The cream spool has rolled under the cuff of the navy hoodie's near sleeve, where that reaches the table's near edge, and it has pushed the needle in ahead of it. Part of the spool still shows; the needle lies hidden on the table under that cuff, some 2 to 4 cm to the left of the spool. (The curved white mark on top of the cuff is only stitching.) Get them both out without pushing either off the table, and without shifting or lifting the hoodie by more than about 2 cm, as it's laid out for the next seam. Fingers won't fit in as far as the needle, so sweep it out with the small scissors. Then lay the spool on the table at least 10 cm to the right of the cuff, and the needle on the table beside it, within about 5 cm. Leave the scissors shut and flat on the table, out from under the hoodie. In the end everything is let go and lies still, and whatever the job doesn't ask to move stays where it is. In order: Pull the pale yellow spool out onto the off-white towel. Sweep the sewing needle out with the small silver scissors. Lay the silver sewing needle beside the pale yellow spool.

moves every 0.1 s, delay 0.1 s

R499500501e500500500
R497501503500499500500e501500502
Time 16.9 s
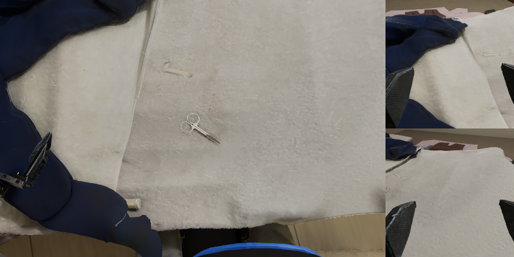C577 R576630270460528587591506540082e564638208 L435634287535526590594494465082e450644220

R494502507501497501500e501501504
R491502512501495501500e502502506
R487503516502493501500e503502507
R483504520502492501500e504502509
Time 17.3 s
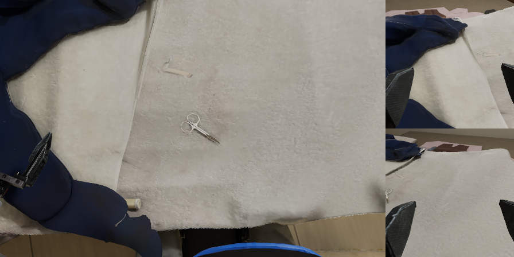C577 R573631273455527585589507545082e564638210 L435634287535526590594494465082e450644220

R478505522502490501500e504502510
R473504525503488501500e505502512
R469504526503487502500e505502514
R464504526503486502500e504503515
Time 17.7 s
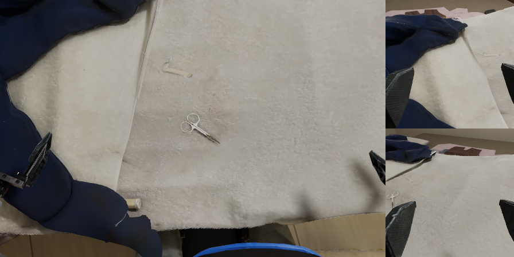C577 R565633281444524580583508555082e566639214 L435634287535526590594494465082e450644220

R458504526503485502500e504503516
R454505525503484502500e504502517
R449505523503483502500e504502518
R445505520503482501500e503501519
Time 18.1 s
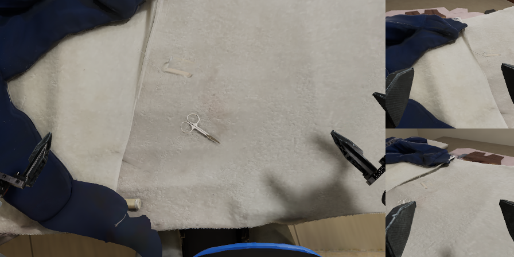C577 R551635290431520569572508569082e567640220 L435634287535526590594494465082e450644220

R442504516503482501500e503501519
R439505511503482500500e503500519
R438506506502482500500e502500519
R437507501502482500500e501499520
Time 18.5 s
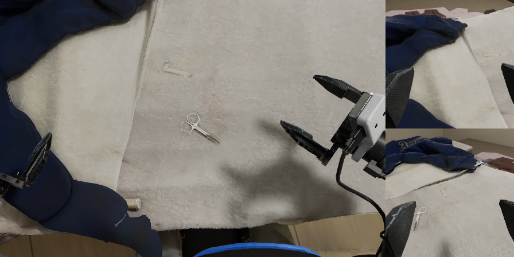C577 R531637294418519554556506583082e568640227 L435634287535526590594494465082e450644220

R437509495502482500500e501499520
R438511489502482499500e501498519
R440511484501482498500e501497519
R444513480501482498500e501497520
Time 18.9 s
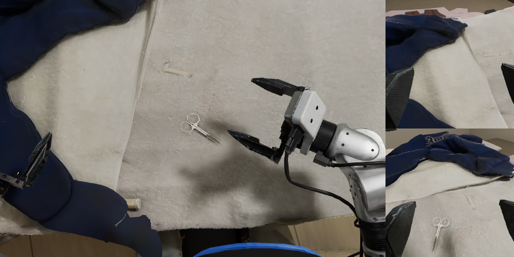C577 R511642291409521536538504592082e568639233 L435634287535526590594494465082e450644220

R449515476500483497500e500496518
R454517472500485497500e500496517
R458518469500485496500e500496516
R464519468500486496500e500496515
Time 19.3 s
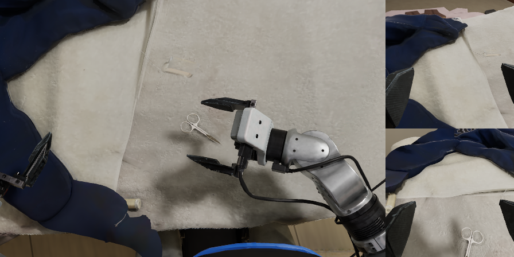C577 R496650282406527519520503598082e568638239 L435634287535526590594494465082e450644220

R470520468500487496500e500496514
R476520468500488496500e500495513
R480519468500489496500e500495512
R484518470500490496500e500496511
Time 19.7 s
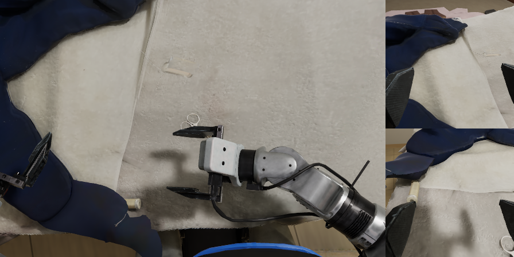C577 R489658271406534505506502600082e569636244 L435634287535526590594494465082e450644220

R489517473500491496500e500496510
R492516475500492496500e500496509
R494513478500493497500e500496508
R496510482500494498500e500497507
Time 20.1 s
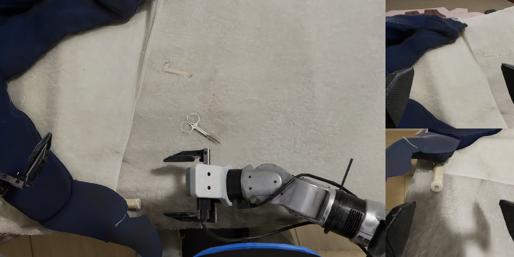C577 R487666262409541496497503600082e569635246 L435634287535526590594494465082e450644220

R497507486500496498500e500497506
R498504490501497499500e500498505
R498501494e500498504
R497497498e499499503
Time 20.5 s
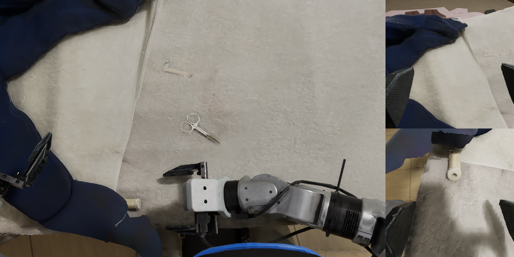C577 R488669257411544493493504600082e569634248 L435634287535526590594494465082e450644220

R497495501
R497494502
R497494502
R496494502
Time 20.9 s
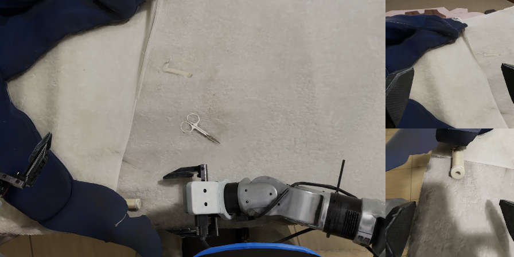C577 R488669257411544493493503600082e569634248 L435634287535526590594494465082e450644220

R497495501
R498496500
R498497500
R499498500
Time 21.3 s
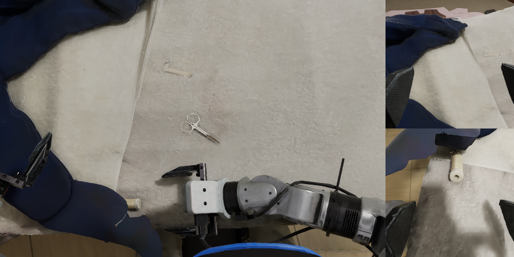C577 R487668257410543492493503600082e569634248 L435634287535526590594494465082e450644220

hold
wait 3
R494501500500500500494 L502501500498503502494
R488503500500501500494 L505502501497506503494
R485506500500501499488 L506503501496508505488
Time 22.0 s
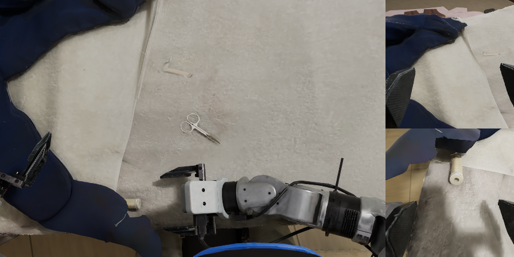C577 R485667257409542493493502600077e568635249 L435634288537528588593495462077e449643219

R490509499500501498488 L505503501496506504488e487490491
R491510499500501497488 L505503500496506504488e485488489
R489509499500501498488 L508502501496508503488
R486509499500501498488 L508501502497509504490
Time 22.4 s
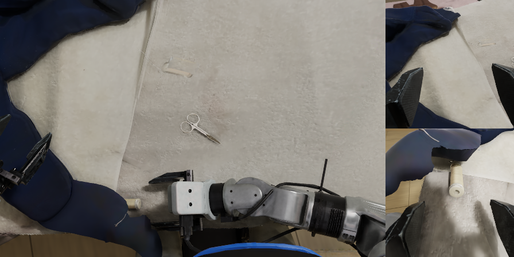C577 R480669257409542494495504600059e563637249 L438635288543535583589498455059e445640218

R490509500500501498488 L505501501497507503495
R490509500501500497488 L506502501496508504500
R489508499501500497492 L508503501495510506500e484483497
R490507499 L507502501496509505500e485483496
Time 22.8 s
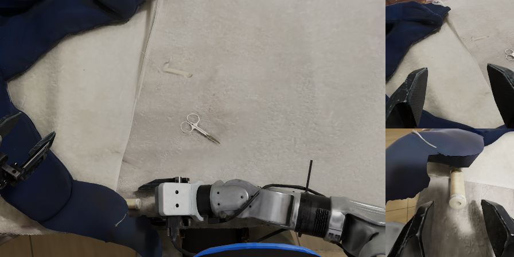C577 R475670257409542494495503600043e559638249 L440636289549543576584501446055e441636218

R492507499 L508502501495510505500
R490507500 L509501503495511505500
R488506499 L509502502493513508500
R489506500 L510503502493513508500
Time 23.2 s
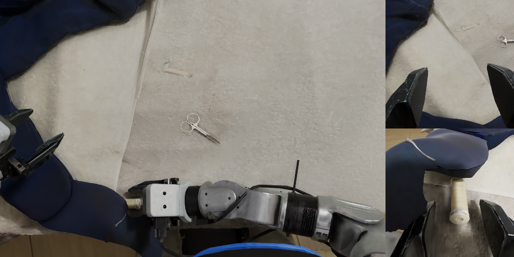C577 R471671256409542495496503600042e555639250 L444637290556552565575502434055e435629219

R494506500 L509504502493513508500e485477508
R498505499 L509504502494513508500e486475509
R500504499500500499494 L510503502494513507500
R500503499500499499494 L510503503495513507500
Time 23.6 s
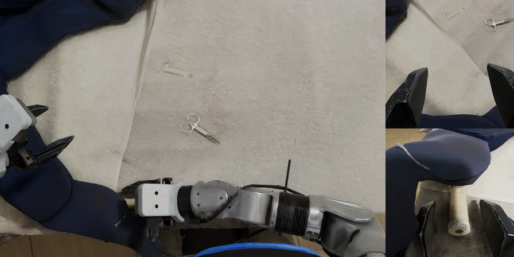C577 R469671257410543495496503600040e553640250 L449639290559564548562502421055e431622223

R500503498500499499488 L510502504495513508500
R500502498500499499488 L510504503495513508500
R500501499501500500488 L509505503495513509500e494477516
R500501499500500500488 L509505503496514509500e496476516
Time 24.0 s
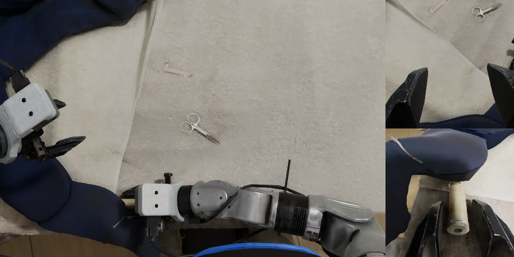C577 R469672257410543495496503600024e553640250 L454641291559574532546502411055e428616229

R500501499500500500488 L511505504497514508500
R500501499500500500489 L512505505497514507500
R506500499500500500494 L509505504498511508500
R512499499500500500494 L505506503499509508500
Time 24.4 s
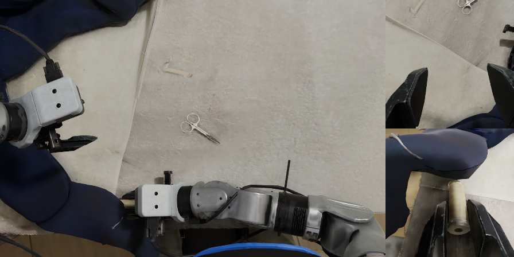C577 R470672257410543495496503600018e554640250 L459643292557580518529501404055e428611235

R516498499500500500494 L504505503500508507500e501491511
R513499500499500500504 L504500504501506505500e501490509
R513499501 L503500505500505504500
R515498503500499500500 L504500505501505503500
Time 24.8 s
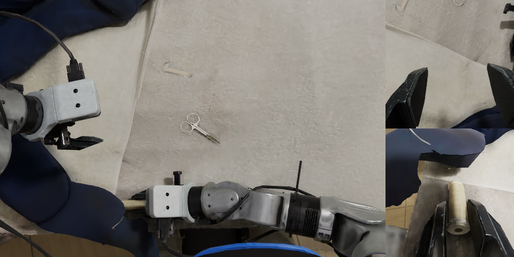C577 R474672256410543495495502600018e558639250 L462646292552585510520500402055e428609239

R516496504 L504499506502506504500
R517497505499499500500 L503500506502506504500
R513497504 L503498507502504503500e502493508
R511496506499498501500 L502497507502503503500e501491507
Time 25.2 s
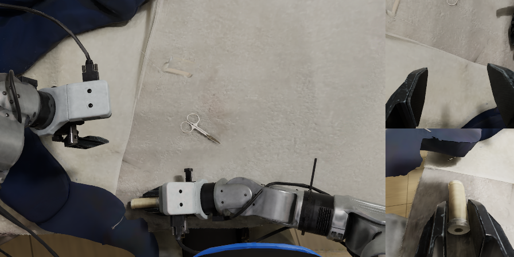C577 R480671258410544493493502600018e562637250 L464648292549587505511500401055e429609242

R513497509500497501500 L502497506501503502500
R513495511500496502500 L504498505501504502500
R514495513500496502500 L503498506502504502500
R513495513500496502500 L502497508503503503500
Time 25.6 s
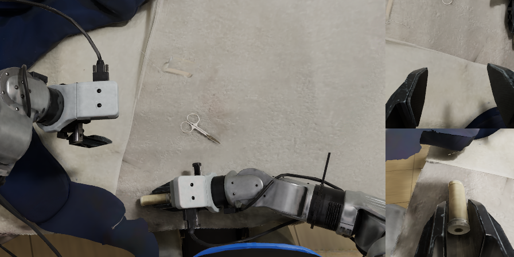C577 R484670260410542488487503599018e564635251 L466649292547589501505498400055e430608244

R513495513500497502500 L502496508503503502500e502493507
R512495512500498502500 L502495508503502502500e502491506
R511495512500498502500 L503496506502502501500
R509495512 L503497506502502501500
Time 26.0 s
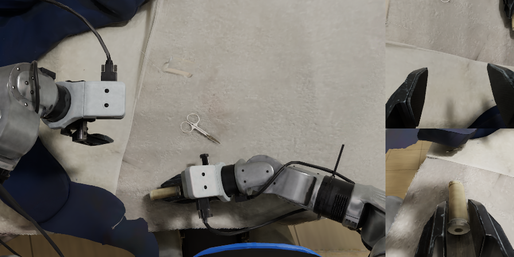C577 R488669262410541482482503598018e566633252 L467650292543590498500498400055e430607246

R509496512500499501500 L502496507503502501500
R509496511500499501500 L501495508503501501500
R508496511 L501494509503501501500
R508496510500499501500 L502493509503501501500e502492505
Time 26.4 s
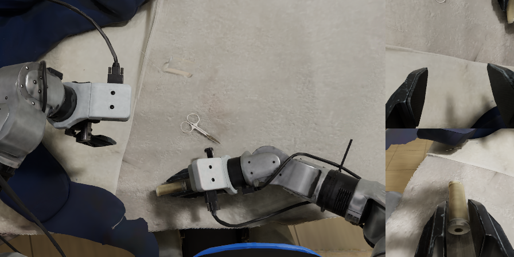C577 R490669264411540480479503598018e566633253 L468651292542591496497497400055e431606247

R507496510 L501494508503501501500e501490504
R507496511 L502495506
R506496510501500501500 L502496506502500500500
R506496510 L501494508503500500500
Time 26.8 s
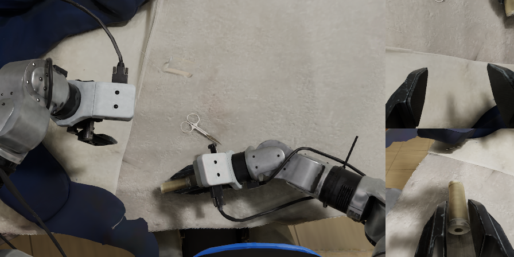C577 R492669265411539477477504597018e567632254 L468651292540592495495496400055e431605249

R506496510 L502493509504501500500
R506496510501500501500 L502494509504501500500
R507496511 L502493509504501500500
R507496511500500501500 L501493509504500500500e501492503
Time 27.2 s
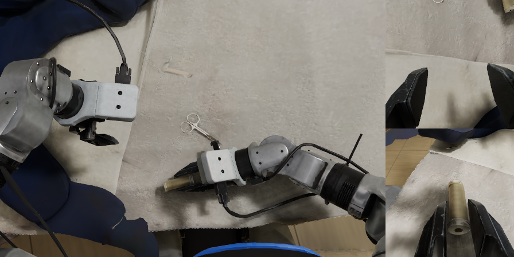C577 R494668266411539476475503597018e567632254 L469652292539592494493496400055e432605249

R506495510 L501493509504501500500e501491504
R506496511501500501500 L502494507
R505496510 L502495506
R504497510 L502494506
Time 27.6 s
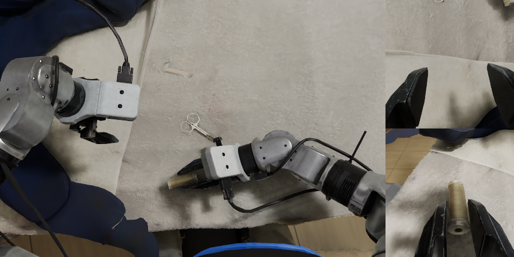C577 R495668268412539474473503596018e567631255 L469651293538592495492497400055e432603250

R502496508 L501495505
R502496508 L501497503
R501496507 L501498502
R501496507
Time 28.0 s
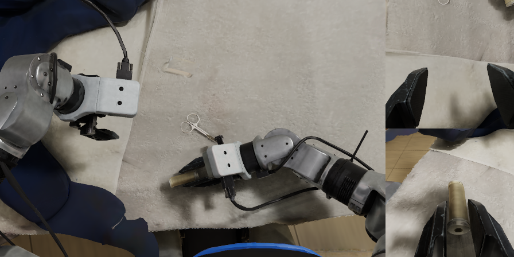C577 R495668268411538474473503596018e567631255 L469650294539592497492500400055e432603250

R501497506
R501499504
R501500502
hold
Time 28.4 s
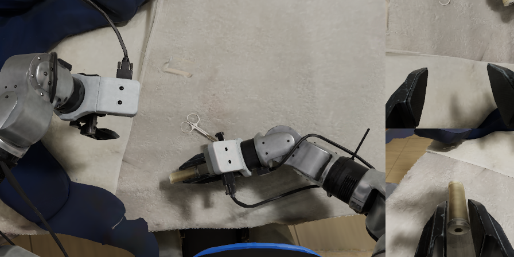C577 R496667269411538475474502597018e567631255 L469650294539592496492499400055e432603250

hold
hold
R505499504500501499500
R509498508500501498500
R512498510500502498500
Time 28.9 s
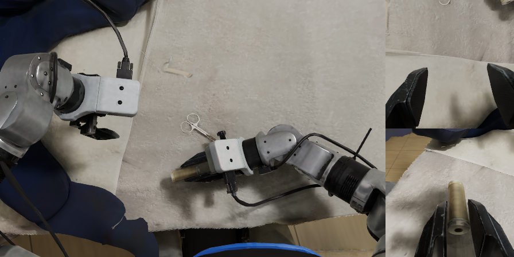C577 R497667271411539476475502597018e568630255 L469650294539592496492499400055e432603250

R512498510500502498500
R513499510500503497500
R513498511500502497500
R512498511499502497500
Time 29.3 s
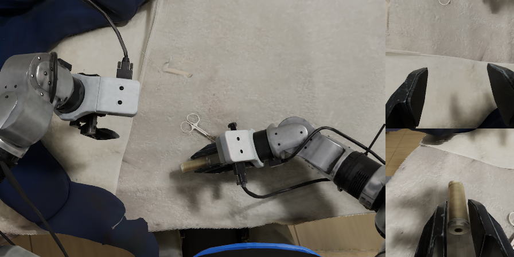C577 R502666275412542479478502597018e570628256 L469650294539592496492499400055e432603250

R511498511499502498500 Le501494501
R513499511500503497500 Le501493501
R514499512500503497500 L499502499
R514499512500503497500 L499503498
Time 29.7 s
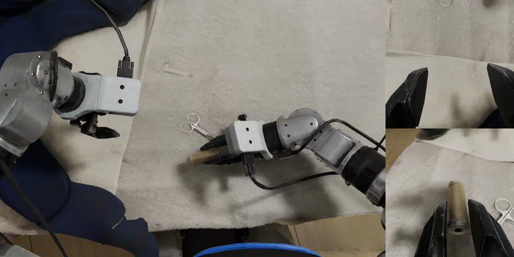C577 R506665279413545481480503598018e571626256 L469650294539592496492499400055e432602250

R513498512500503497500
R514499512500503497500
R514499512500503497500
R514499513500503497500
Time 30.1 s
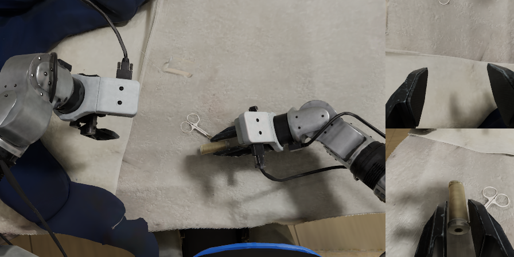C577 R510665282413547483483504598018e572624257 L469650294539592496492499400055e432602250

R514498513500503497500
R514498513500503497500
R514498513500503497500
R515498513500504497500
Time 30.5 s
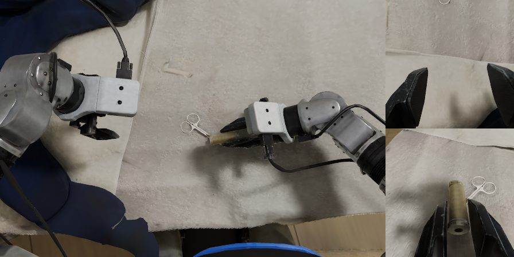C577 R514664286415550486486504599018e573623258 L469650294539592496493499400055e432601250

R515498513501504497500
R515498513501503497500 Le501494502
R515499514500503497500 Le501494502
R515500514500503497500
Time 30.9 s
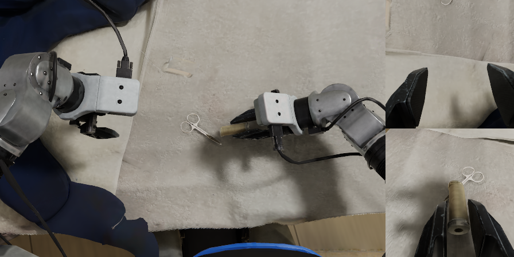C577 R518664290416553488488504599018e574621258 L469649295539592497492500400055e432601250

R515500514500503497500 L500503498
R515500513501503497500
R514500513501503498500
R514500512501503498500
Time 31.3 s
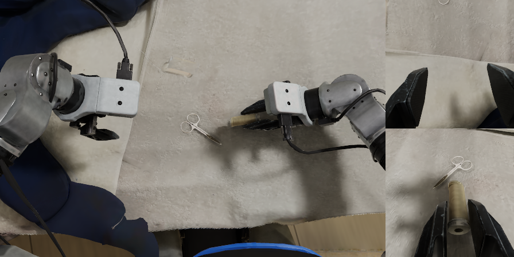C577 R523664294417555491491504600019e573621259 L469650294539592496492499400055e432600250

R511506511501503498500
R508511508
R506513506
R506511504
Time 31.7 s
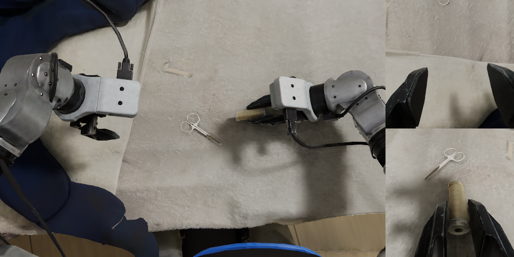C577 R524667296417556492493503600019e571622260 L469650294539592496492499400055e432600250

R505508503
R504505502
R503503502
R503502501500500499520
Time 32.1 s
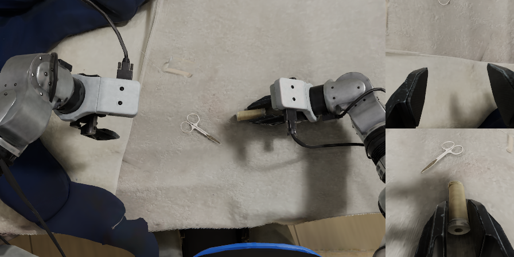C577 R525669297417556493493503600022e569623261 L469650294539592496492499400055e432600250

R503502501500500499520
R502501501500500499512
R502501501
R502501501
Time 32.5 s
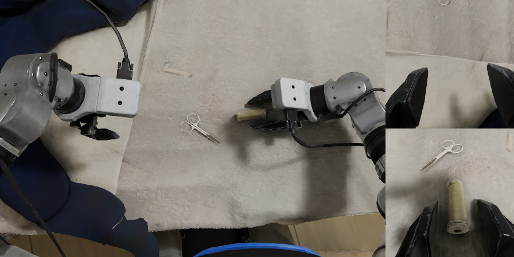C577 R525669297417556493493503600037e569623261 L469650294539592496492499400055e432600250

hold
hold
L505502501500503502500
L510505501501506503500
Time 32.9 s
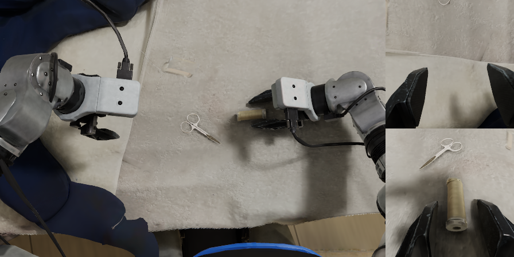C577 R526669297418557493493503600037e569623261 L470650294539592496491500400055e432600251

L511507501501507503500
R504496500 L509507500501505503500
R508491499 L508505501502505502500
R510487499500501500500 L507505501502504502500
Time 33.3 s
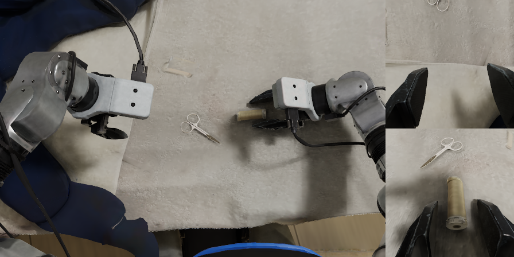C577 R527668297419558493493503600037e570623261 L474652295536593495485500401055e434601254

R509486499 L507505501501504502500
R509487498499502502500 L508504501501505502500
R508490498 L506504501501504502500
R508491495500505502540 L506504501501504502500
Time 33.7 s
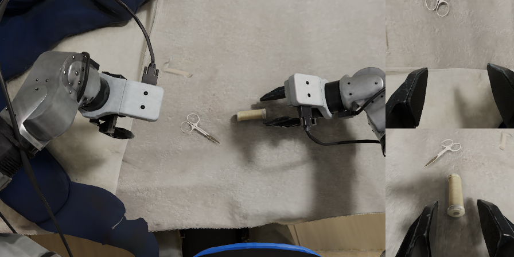C577 R531664297418557494494503600037e574620259 L476653295535594494480501402055e435602256

R508491493500508502540 L507505501502504502500e504498506
R508490491500509502527 L509505501502505502500e505498507
R506488492500509503508 L509506499501505502500
R505490493500508503500 L509506498500505501500
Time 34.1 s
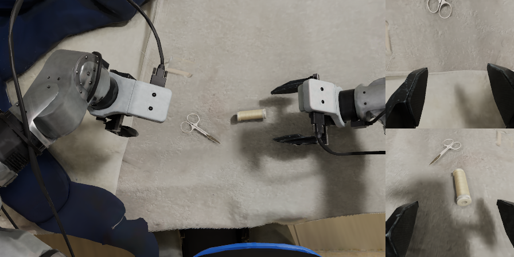C577 R535661293418557501503503600078e580617253 L479655296532595494475502403055e436602258

R505491493501509503500 L509505500501505502500
R507491492501510503500 L509505501502506502500
R508490490501511503500 L510506502502506502500
R507489491501511503500 L509506502502505503500
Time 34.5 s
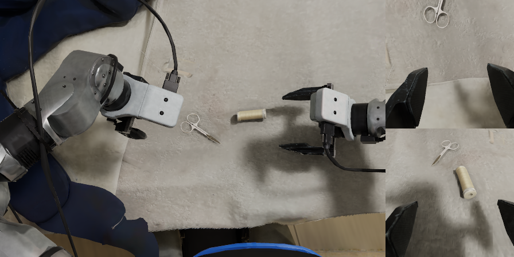C577 R538659289418556512516503599078e586612246 L483657295530595492468503405055e439603260

R507489491501511503500 L510505502502506503500
R507489491501512503500 L509505502502505503500
R507489491501512503500 L509506502502505502500
R507489491501511503500 L509506503502505502500
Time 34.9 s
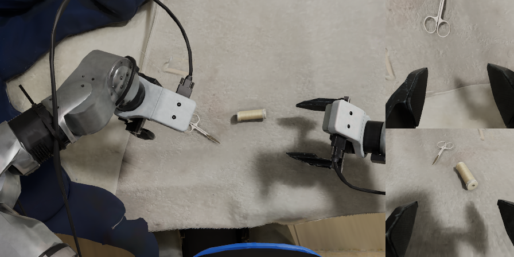C577 R541657286419555522529503596078e589607241 L486658295528596492463503407055e441604262

R507489491502511502500 L509505503503506502500
R508489491502511502500 L510505503503506502500
R508489491501511503500 L510505502503506503500
R508490491501511503500 L510505502502506503500
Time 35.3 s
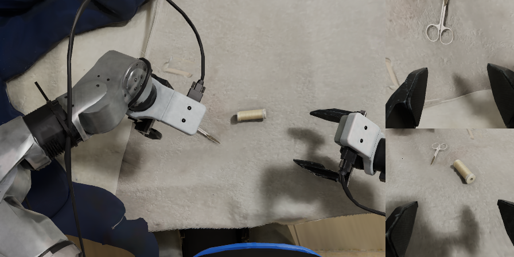C577 R544654282422553533541503591078e591601236 L490660296526596492456504410055e443605265

R505493495501507502500 L506503502502504502500
R504494495501506502500 L505503502501503502500
R506495494501507502500 L506503502502504501500
R507495491500508501500 L507504502502504502500
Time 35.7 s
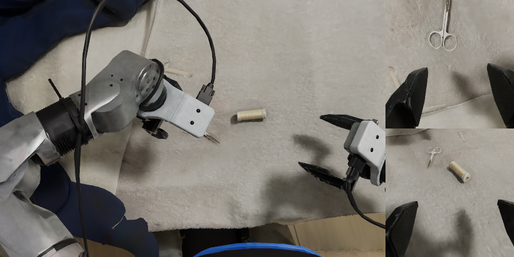C577 R546652280425552541549502587078e591597234 L492661296523597492453504412055e446606266

R506495492500508501500 L506503502502504502500
R505496492499507502500 L506503502502504502500
R505497492499506502500 L505503502502503501500
R505498493499505501500 L505502502501503501500
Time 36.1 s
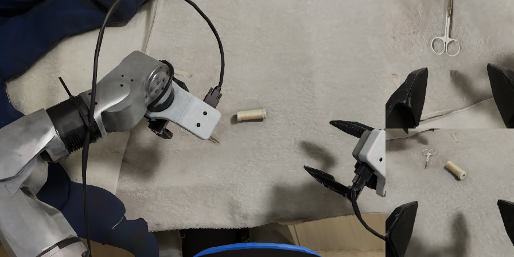C577 R548650279427550547555502583078e591593232 L494663296522597492449504414055e447606268

R505499493499505501500 L505502502501503501500
R505500493499505501500 L504502501501503501500
R505500493498505501500 L504501501502503501500
R505500493498505500500 L505501501502503501500
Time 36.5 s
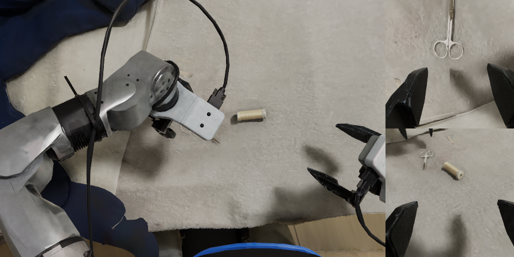C577 R549648278429549551559502580078e590590232 L495663296521597492447505415055e449607268

R505500492498505500500 L505501501501503501500
R505501492498505501500 L504502502
R505501492498504501500 L504501502501502501500
R505501492498504500500 L505501501502503501500
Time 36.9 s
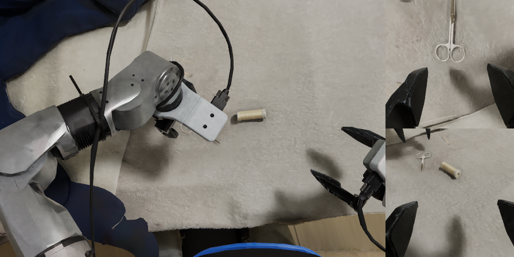C577 R550647276431549554563502578078e590588232 L497664297520598492446505416055e450607269

R505501492498505500500 L505501501502503501500
R505501492498505500500 L504502501502503501500
R505501491498504500500 L505501502502503501500
R504501491498503500500 L504501502501503501500
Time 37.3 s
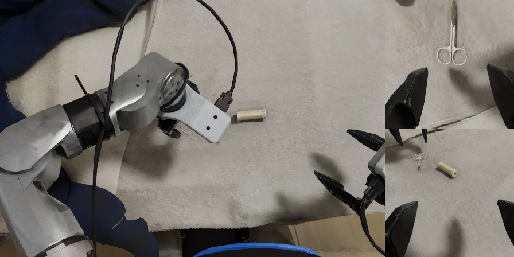C577 R552646276435548558567502574078e589587232 L498665296519598493444505418055e451608270

R503503493498502501500 L503500502
R502504494
R502504494
R503504494497501499500
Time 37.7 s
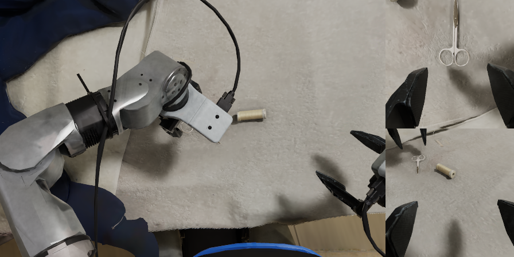C577 R552646275435547559568503573078e589586232 L498665297519598492443505418055e451608270

R502505494497501499500
R501503496
R500502497
R500502498
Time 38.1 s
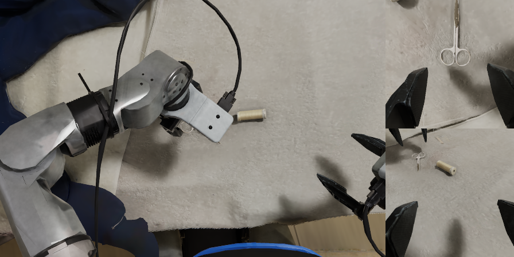C577 R552647274436549559569504572078e589586232 L498665297519598493442505418055e452608270

hold
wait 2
L500509500501500500495
L501515500502501499495
L500518500
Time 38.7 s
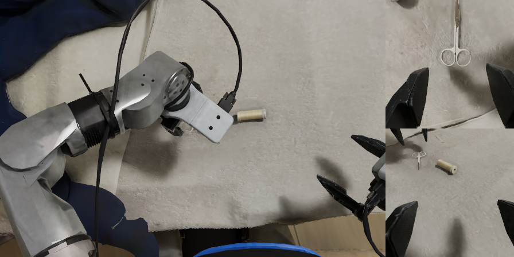C577 R552647274436549559569504573078e589586232 L499667297519598494442506419051e452608270

L499516500
L500510499500501500500
L500509499
L500509498
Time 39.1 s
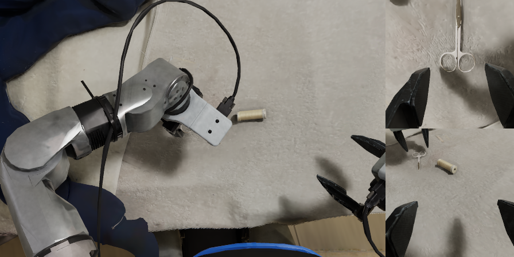C577 R552647274436549559569504572078e589586232 L499670298519598495441507420050e452611270

L499511498
L499509498
L499509499
L500509498
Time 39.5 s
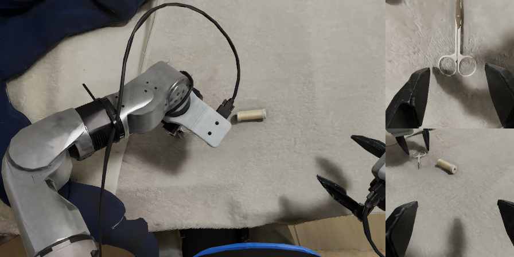C577 R552647274436549559569504572078e589586232 L499673298519598495441507420050e453612270

L499507498
L499505498
L498504498500500500493
L498503498500500500493
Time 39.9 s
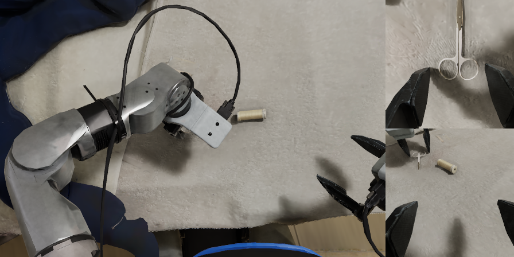C577 R552647274436549559569504572078e589586232 L499674298519598496441508420047e453612270

L498503497499500500486
L498503496498500500486
L498503496498500500486
L498503497498500500493
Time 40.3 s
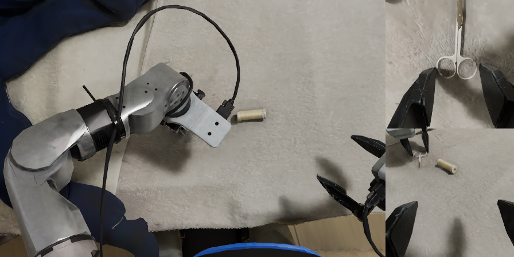C577 R552647274436549559569504572079e589586232 L499674298520598496440509420039e453613270

L499503497499500500493
L499503498499500501493
L499502498
L499502497
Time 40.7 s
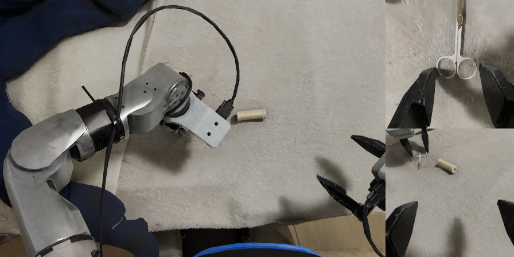C577 R552647274436549559569504572079e589586232 L499674298520598496441509420039e453613270

L499502497
L499502497
L499502497
L499502497
L499502498
L499502498
L499502498
L499502498
L499502498
L499502498
L492491497499503501490
L486480495498507501490
L479482495498515502490
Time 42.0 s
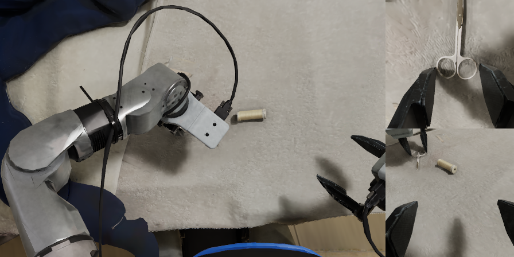C577 R552647274436549559569504572079e589586232 L496673296517598492438505422039e451611269

L478487499499519501490
L479492500500524500490
L475493502500523501490
L474494502500524501490
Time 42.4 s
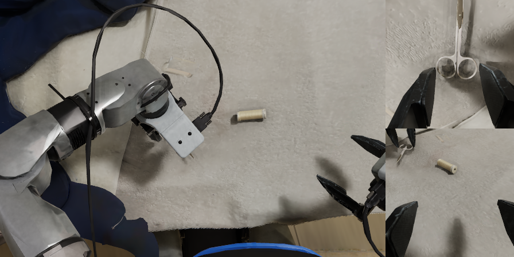C577 R552647274436549559569504572079e589586232 L487671292512598485421500439039e447609267

L474494501500524501490
L473494501500523501490
L473494501500523502490
L473494501499523502490
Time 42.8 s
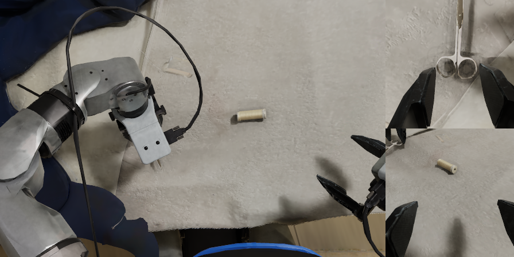C577 R552647274436549559569504572079e589586232 L477671290505598479407497464039e446608267

L472494501499523502490
L471495501499523501490
L471496500499522501490
L480496501500515500490
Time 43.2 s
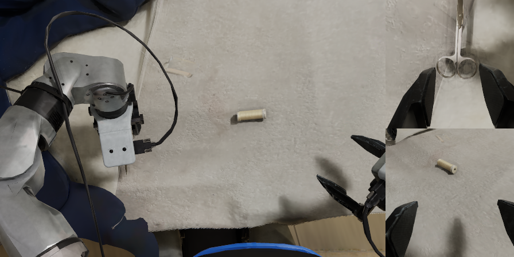C577 R552647274436549559569504572079e589586232 L466671287495597476401492491039e447607267

L484498502501508500490
L487500502501504499490
L485502502
L487501502
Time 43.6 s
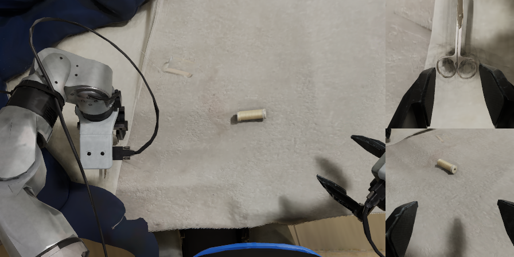C577 R552647274436549559569504572079e589586232 L461672286492597476400492499039e447608267

L489500502501501499490
L492499502
L492499502
L493500502
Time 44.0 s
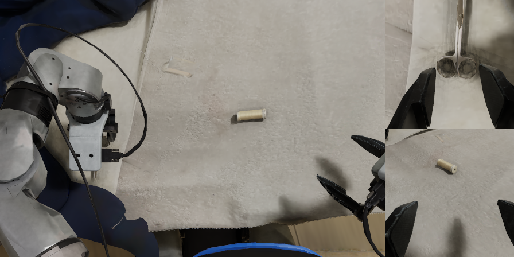C577 R552647274436549559569504572079e589586232 L457674285492597476400492501039e446609266

L492500502
L493499502501500499490
L496497503
L498497503
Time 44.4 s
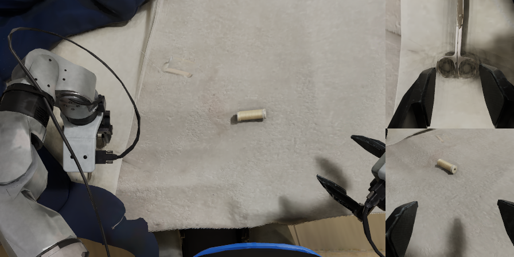C577 R552647274436549559569504572079e589586232 L455674285492597476400492501039e446609266

L500497502
L502497503
L502497502
L502497502
L502497502
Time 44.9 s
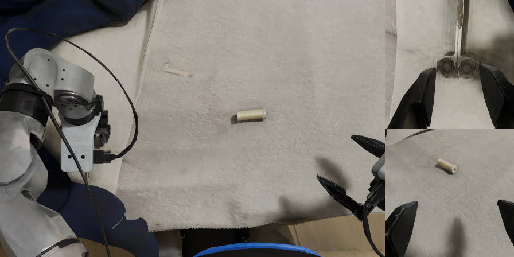C577 R552647274436549559569504572079e589586232 L455674285492597476400492501039e446609266

L501498502
L500498502
hold
hold
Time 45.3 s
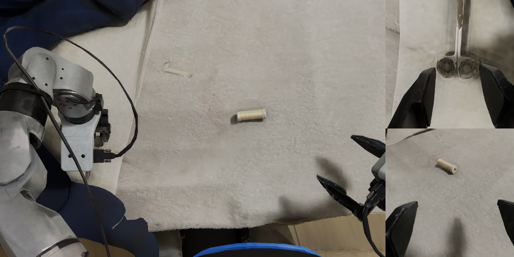C577 R552647274436549559569504572079e589586232 L455673286493597477400493501039e446609266

hold
hold
L501502491500507499490
L503503481499514498490
L504504474499516498490
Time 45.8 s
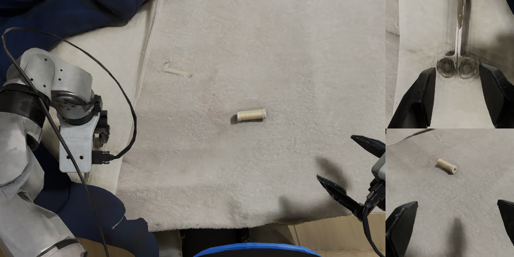C577 R552647274436549559569504572079e589586232 L455674283493597476400494507039e444609264

L503504474499514498490
L501502475500508498490
L500501475501504499490
L501502483505501498490
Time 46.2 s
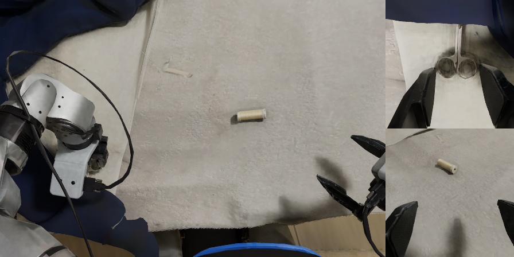C577 R552647274436549559569504572079e589586232 L454674273491597477402495518039e438608258

L503503491508501498490
L504503498508501498490
L505502500505500498490
L507502499504491498490
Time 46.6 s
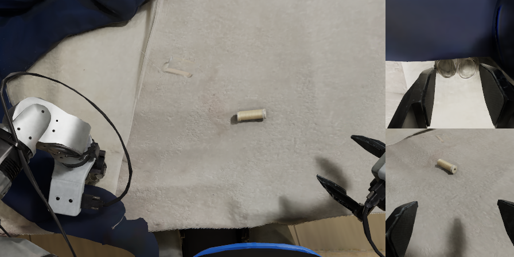C577 R552647274436549559569504572079e589586232 L454675271491598484402494518039e433607252

L510502498503483497490
L514502498503480496490
L518502498503481496490
L517502497502483497490
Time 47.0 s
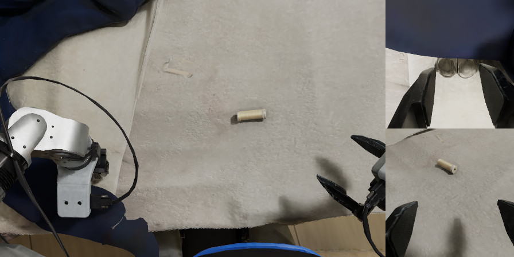C577 R552647274436549559569504572079e589586232 L456675272495599488400495498039e432607250

L518502498502484497490
L517502499502485498490
L517502499502485498490
L517501500502484499490
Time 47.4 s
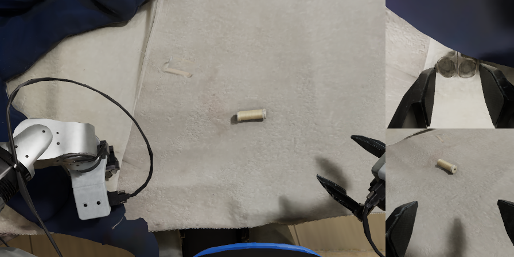C577 R552647274436549559569504572079e589586232 L461675273498600491402496480039e432607249

L516501500501483499490
L516501500501483499490
L516502501501483499490
L516502502500484499490
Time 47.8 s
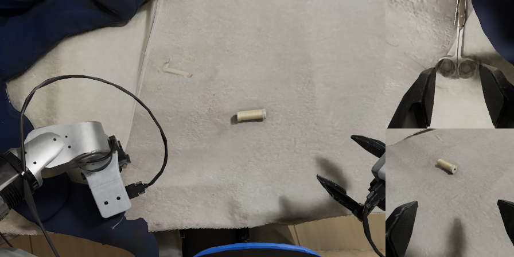C577 R552647274436549559569504572079e589586232 L465675274498600492408495460039e432608249

L516502503500485499490
L514501503500488499490
L513501502500490499490
L511501501500492499490
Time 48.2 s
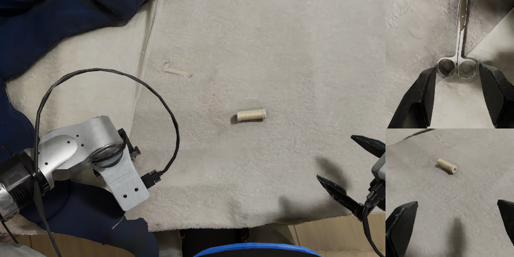C577 R552647274436549559569504572079e589586232 L468675277498600492416494447039e433610250

L511501502501494498490
L511501502501496498490
L512501502501497498490
L509501501
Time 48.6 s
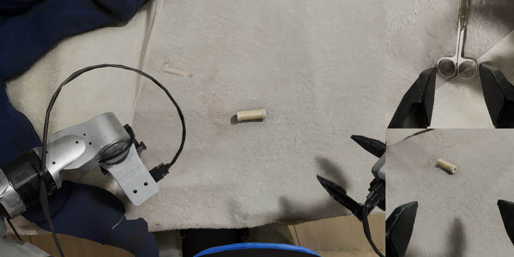C577 R552647274436549559569504572079e589586232 L471675278499600493419495442039e434612251

L506501500
L505500500
L504500500
L504500499
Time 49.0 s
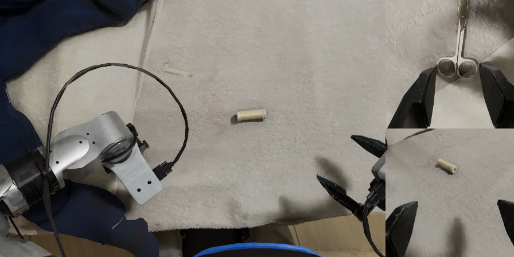C577 R552647274436549559569504572079e589586232 L472675278500600493420495441039e434612252

L504500499
L503500499
hold
hold
hold
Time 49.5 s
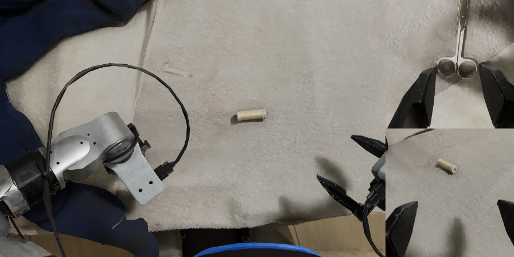C577 R552647274436549559569504572079e589586232 L472675278501600493420497441039e435613252

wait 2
L504494504
L508487508501500499490
L518489514502499498490
L523494516502499497490
L523498516502499497490
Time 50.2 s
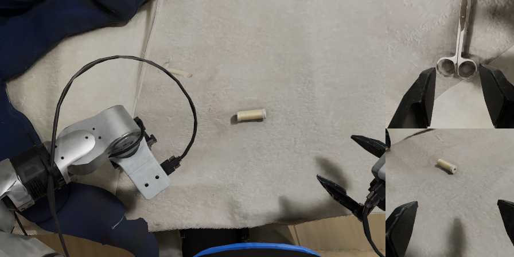C577 R552647274436549559569504572079e589586232 L479672282504600495418500442039e437613255

L512498514
L509500511
L508501510501499500490e508496510
L508502510e508495510
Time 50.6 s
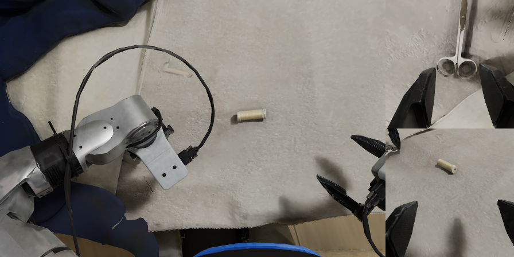C577 R552647274436549559569504572079e589586232 L484672286505600496419502442039e440615259

L507503508
L506503505500499499490
L504501506
L502502505
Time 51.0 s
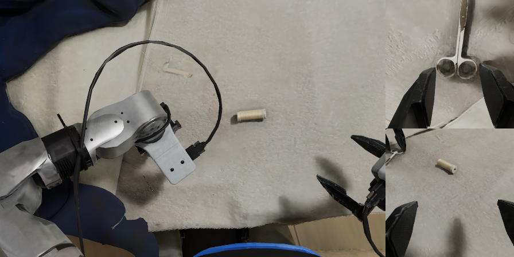C577 R552647274436549559569504572079e589586232 L486674287506600497419503441039e443615261

L501505504
L499505503
L499504502501499501514
L499502502501499501514
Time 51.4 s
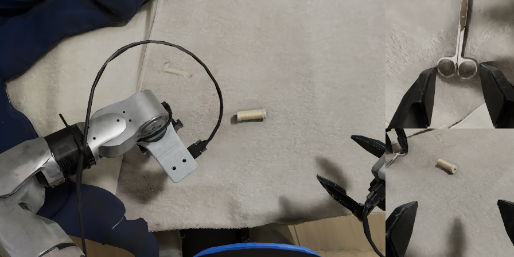C577 R552647274436549559569504572079e589586232 L486675288506600496419503441042e443616262

L499502502501499500510
L500502501
L500502501
L499502501
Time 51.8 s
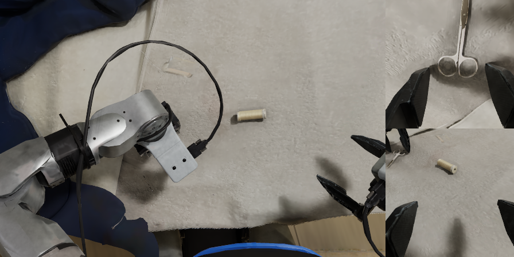C577 R552647274436549559569504572079e589586232 L487675288506600497419504441051e443615262

L499502500
L499502500
hold
L499502500
L499502500
L499502500e501496502
L499502500e501496502
L499502500
hold
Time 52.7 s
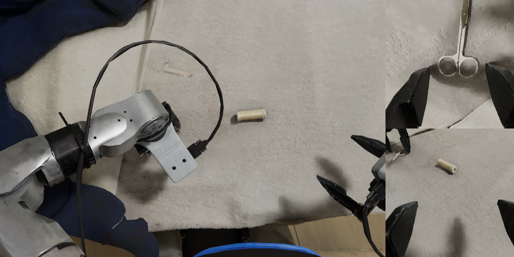C577 R552647274436549559569504572079e589586232 L487675288506600498419504442051e443614262

L499502500
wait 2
L499502500
L499502500
L498489498499499500493
L497476495499500501493
L492476481498502501486
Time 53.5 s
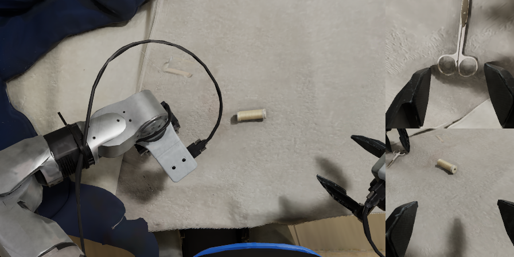C577 R552647274436549559569504572079e589586232 L485673287505600496420502440045e442613261

L492482474499504500486
L491490471498504500486
L496494482499504500486
L496495486499503500489
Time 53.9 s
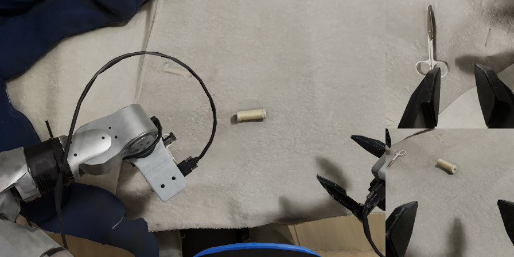C577 R552647274436549559569504572079e589586232 L482668278504600494417501444024e437610257

L495496487499502500494
L494497486
L496497488499502500500e495490496
L497497490e497490498
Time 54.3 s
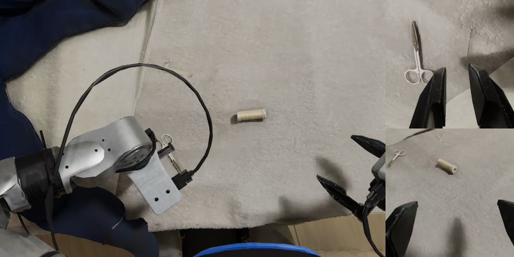C577 R552647274436549559569504572079e589586232 L481667274505600494416501445019e435608255

L496498489
L497499489498501501500
L497498491
L496499491
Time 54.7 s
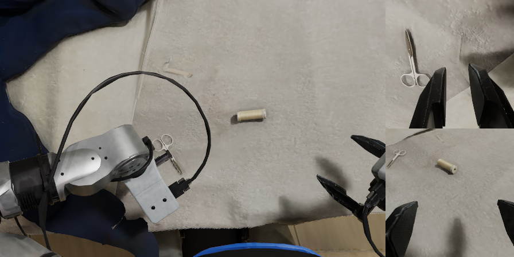C577 R552647274436549559569504572079e589586232 L480667271504600493416500446019e434606254

L496499493499501501500
L498500495
L498500498
L498500498
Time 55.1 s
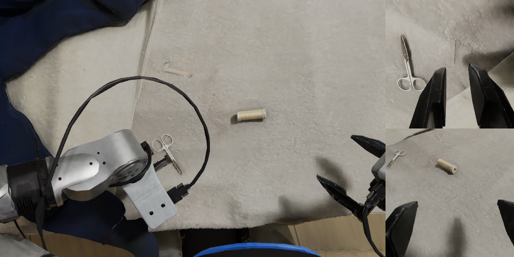C577 R552647274436549559569504572079e589586232 L479667269504600492415499447019e434606253

L499500498
L498500499
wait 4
L502511499498501498495
L504520499497502497495
L504519500497502498500
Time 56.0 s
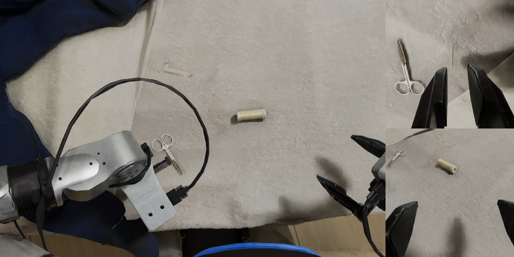C577 R552647274436549559569504572079e589586232 L480670269505599490415499448014e434607253

L502512501
L501509501
L500508500
L501507500
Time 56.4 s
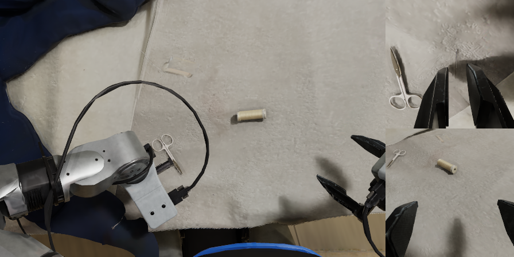C577 R552647274436549559569504572079e589586232 L480674269505599488414499449014e435609254

L501504500500500499494
L500504500500499499494
L500504499500499499493
L499504498499499500494
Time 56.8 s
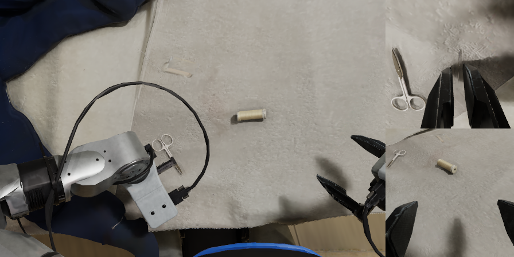C577 R552647274436549559569504572079e589586232 L481674269507599490414501449003e435610254

L499504498
L499504497
L499504497
L499503497
L499498497
L499493497
L499486497
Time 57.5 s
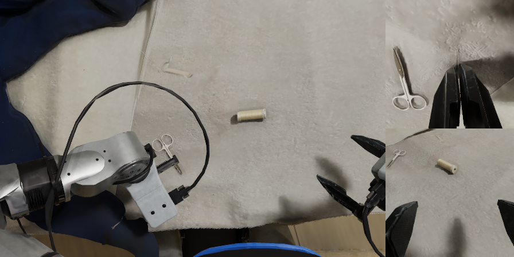C577 R552647274436549559569504572079e589586232 L480674269506599489414499449001e435609254

L502480499
L503485500
L502492500
L502497500
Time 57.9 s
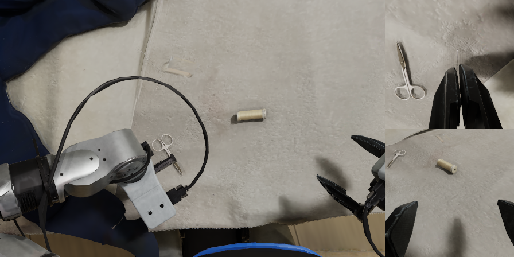C577 R552647274436549559569504572079e589586232 L480669269506599488414499449001e434607253

L502498501
L502498501
L502498501
L502498500
hold
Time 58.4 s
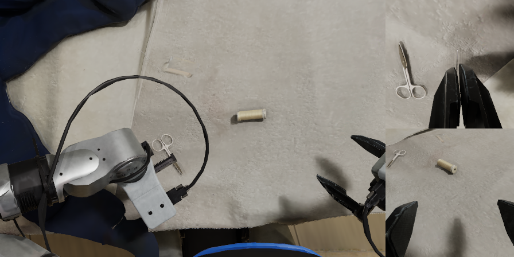C577 R552647274436549559569504572079e589586232 L480669269506599489414499448001e434607253

hold
hold
hold
L511500505500492500500
L522499510500485499500
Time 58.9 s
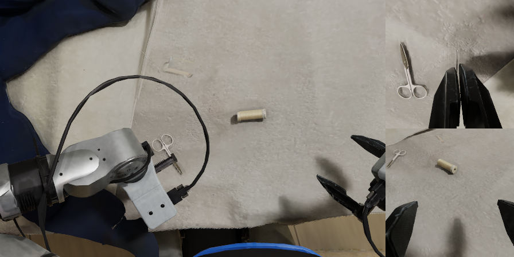C577 R552647274436549559569504572079e589586232 L481668269506599489415499447001e436608255

L529499514500479499500
L528499515500477500500
L528499516500477500500
L526499518501476501500
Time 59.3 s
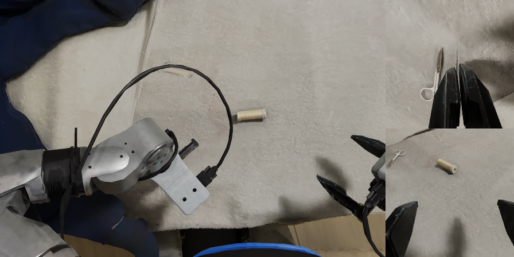C577 R552647274436549559569504572079e589586232 L494668275511599490432500426001e444614263

L526499519501476501500
L526499519501476500500
L526498519501476500500
L527498519501476500500e534503513
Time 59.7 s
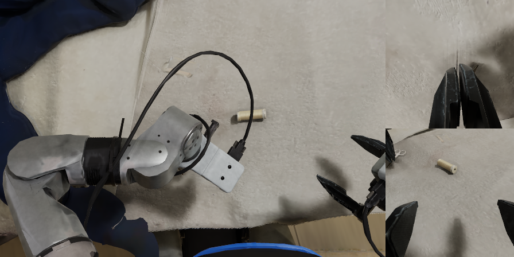C577 R552647274436549559569504572079e589586232 L503668280513599492451499413000e454617268

L528498520501475500500
L527499519501475500500
L526499520501475500500
L526497521501476500500
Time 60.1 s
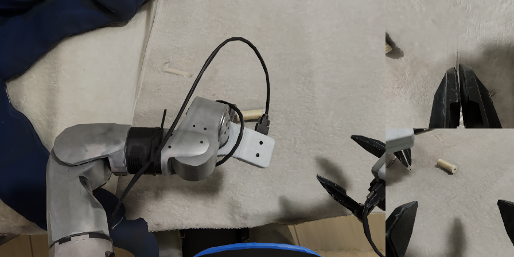C577 R552647274436549559569504572079e589586232 L513668285515599495476499403000e466619272

L516497516501484500500
L514498515502485500500
L516498514502486500500
L518497514502486500500
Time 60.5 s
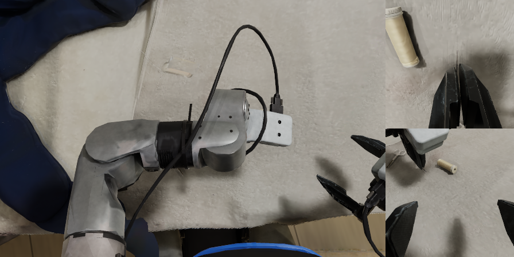C577 R552647274436549559569504572079e589586232 L519668289516599497494498400000e475620272

L510497513503490500500
L507501511503493500500
L508503509503495500500
L508505508502496500500
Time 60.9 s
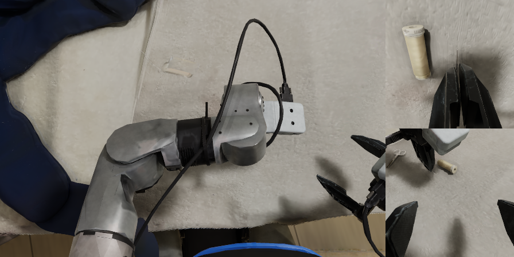C577 R552647274436549559569504572079e589586232 L522668292516599499505498400000e480620272

L506505507502497500500
L505505507502497500500
L505504506
L503504505
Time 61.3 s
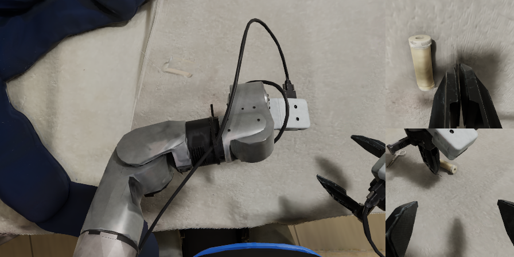C577 R552647274436549559569504572079e589586232 L524670293516599499509498400001e483621271

L501504504
L501503503
L501502503
L502501503
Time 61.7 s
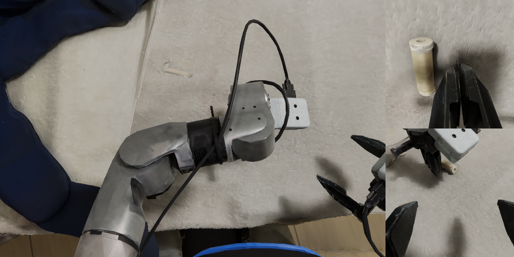C577 R552647274436549559569504572079e589586232 L524671294516599499509498400001e483621271

L501501503
L501501503
L501501502
L501501502
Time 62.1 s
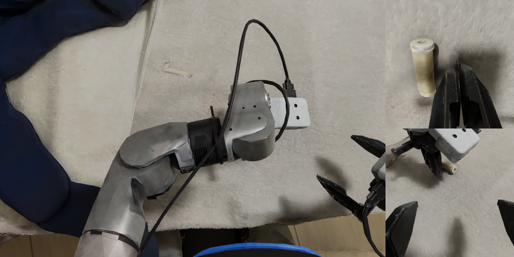C577 R552647274436549559569504572079e589586232 L524671294517599500509498400000e484622270

hold
hold
hold
hold
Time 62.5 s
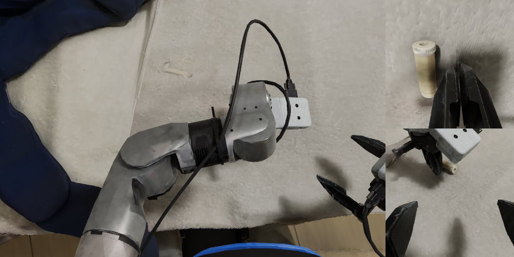C577 R552647274436549559569504572079e589586232 L525671294516599501509499400000e484622270

L499501500500500500512
L499501500500500500512
L499501501501500500508
L499501501
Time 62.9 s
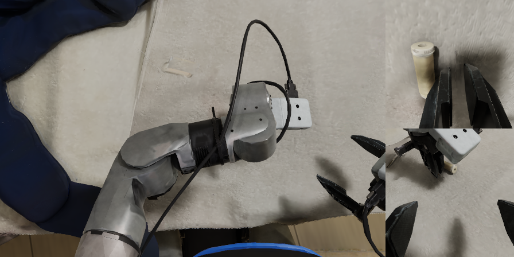C577 R552647274436549559569504572079e589586232 L525671294517599501508499400010e484622270

hold
hold
L498494501
L498487501
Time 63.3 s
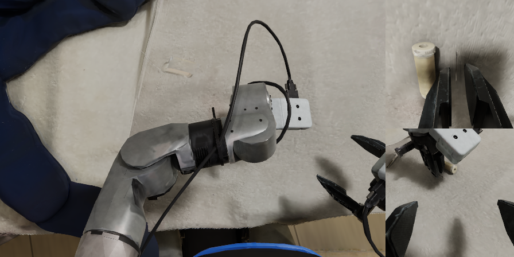C577 R552647274436549559569504572079e589586232 L525671294517599502508500400010e483621271

L497472499499500494500
L496462498498500488500
L492454496498501482540
L491450495499501480540
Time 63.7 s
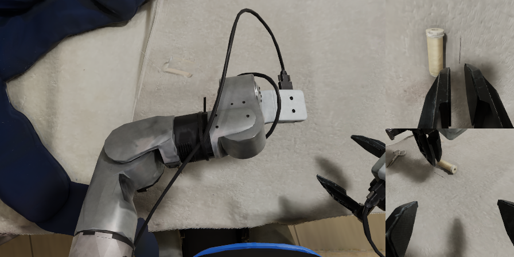C577 R552647274436549559569504572079e589586232 L522661295526597502509499400025e477619272

L495464496500501485540
L501482494499502492538
L503493496499501497525
L501496498499500498510
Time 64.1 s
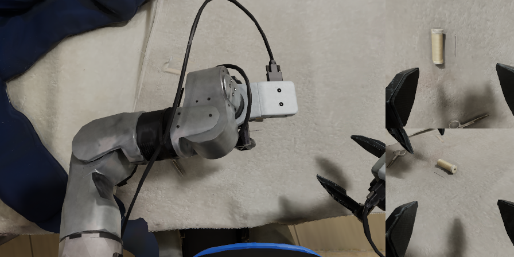C577 R552647274436549559569504572079e589586232 L520653294537593502508499400080e470618273

L501496499
L501496499
L500497499
L500498500
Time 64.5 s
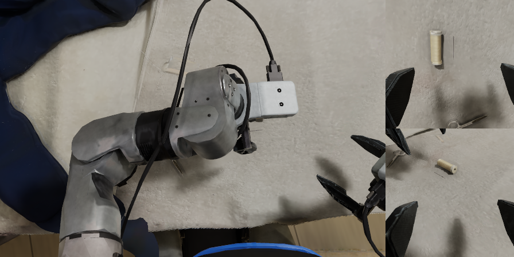C577 R552647274436549559569504572079e589586232 L521652294538592502508498400081e470618273

hold
hold
hold
hold
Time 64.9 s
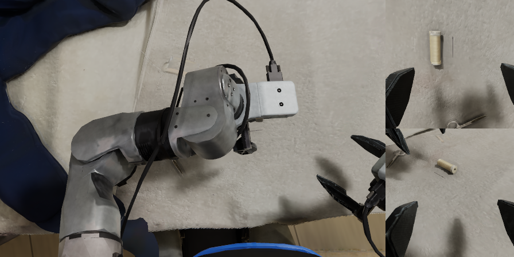C577 R552647274436549559569504572079e589586232 L521652294539592502508498400081e470617273

hold
hold
hold
hold
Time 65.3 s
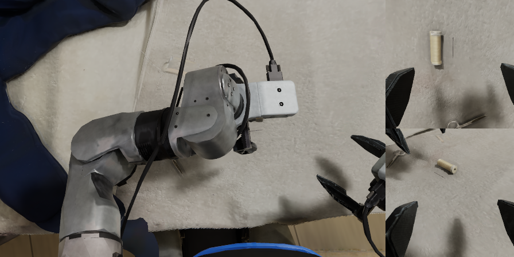C577 R552647274436549559569504572079e589586232 L521652294539592502508498400081e470617273

hold
hold
hold
hold
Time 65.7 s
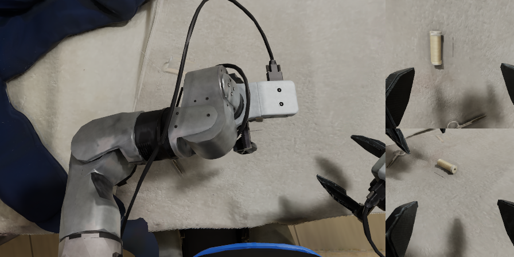C577 R552647274436549559569504572079e589586232 L521652294539592502508498400081e470617273

done
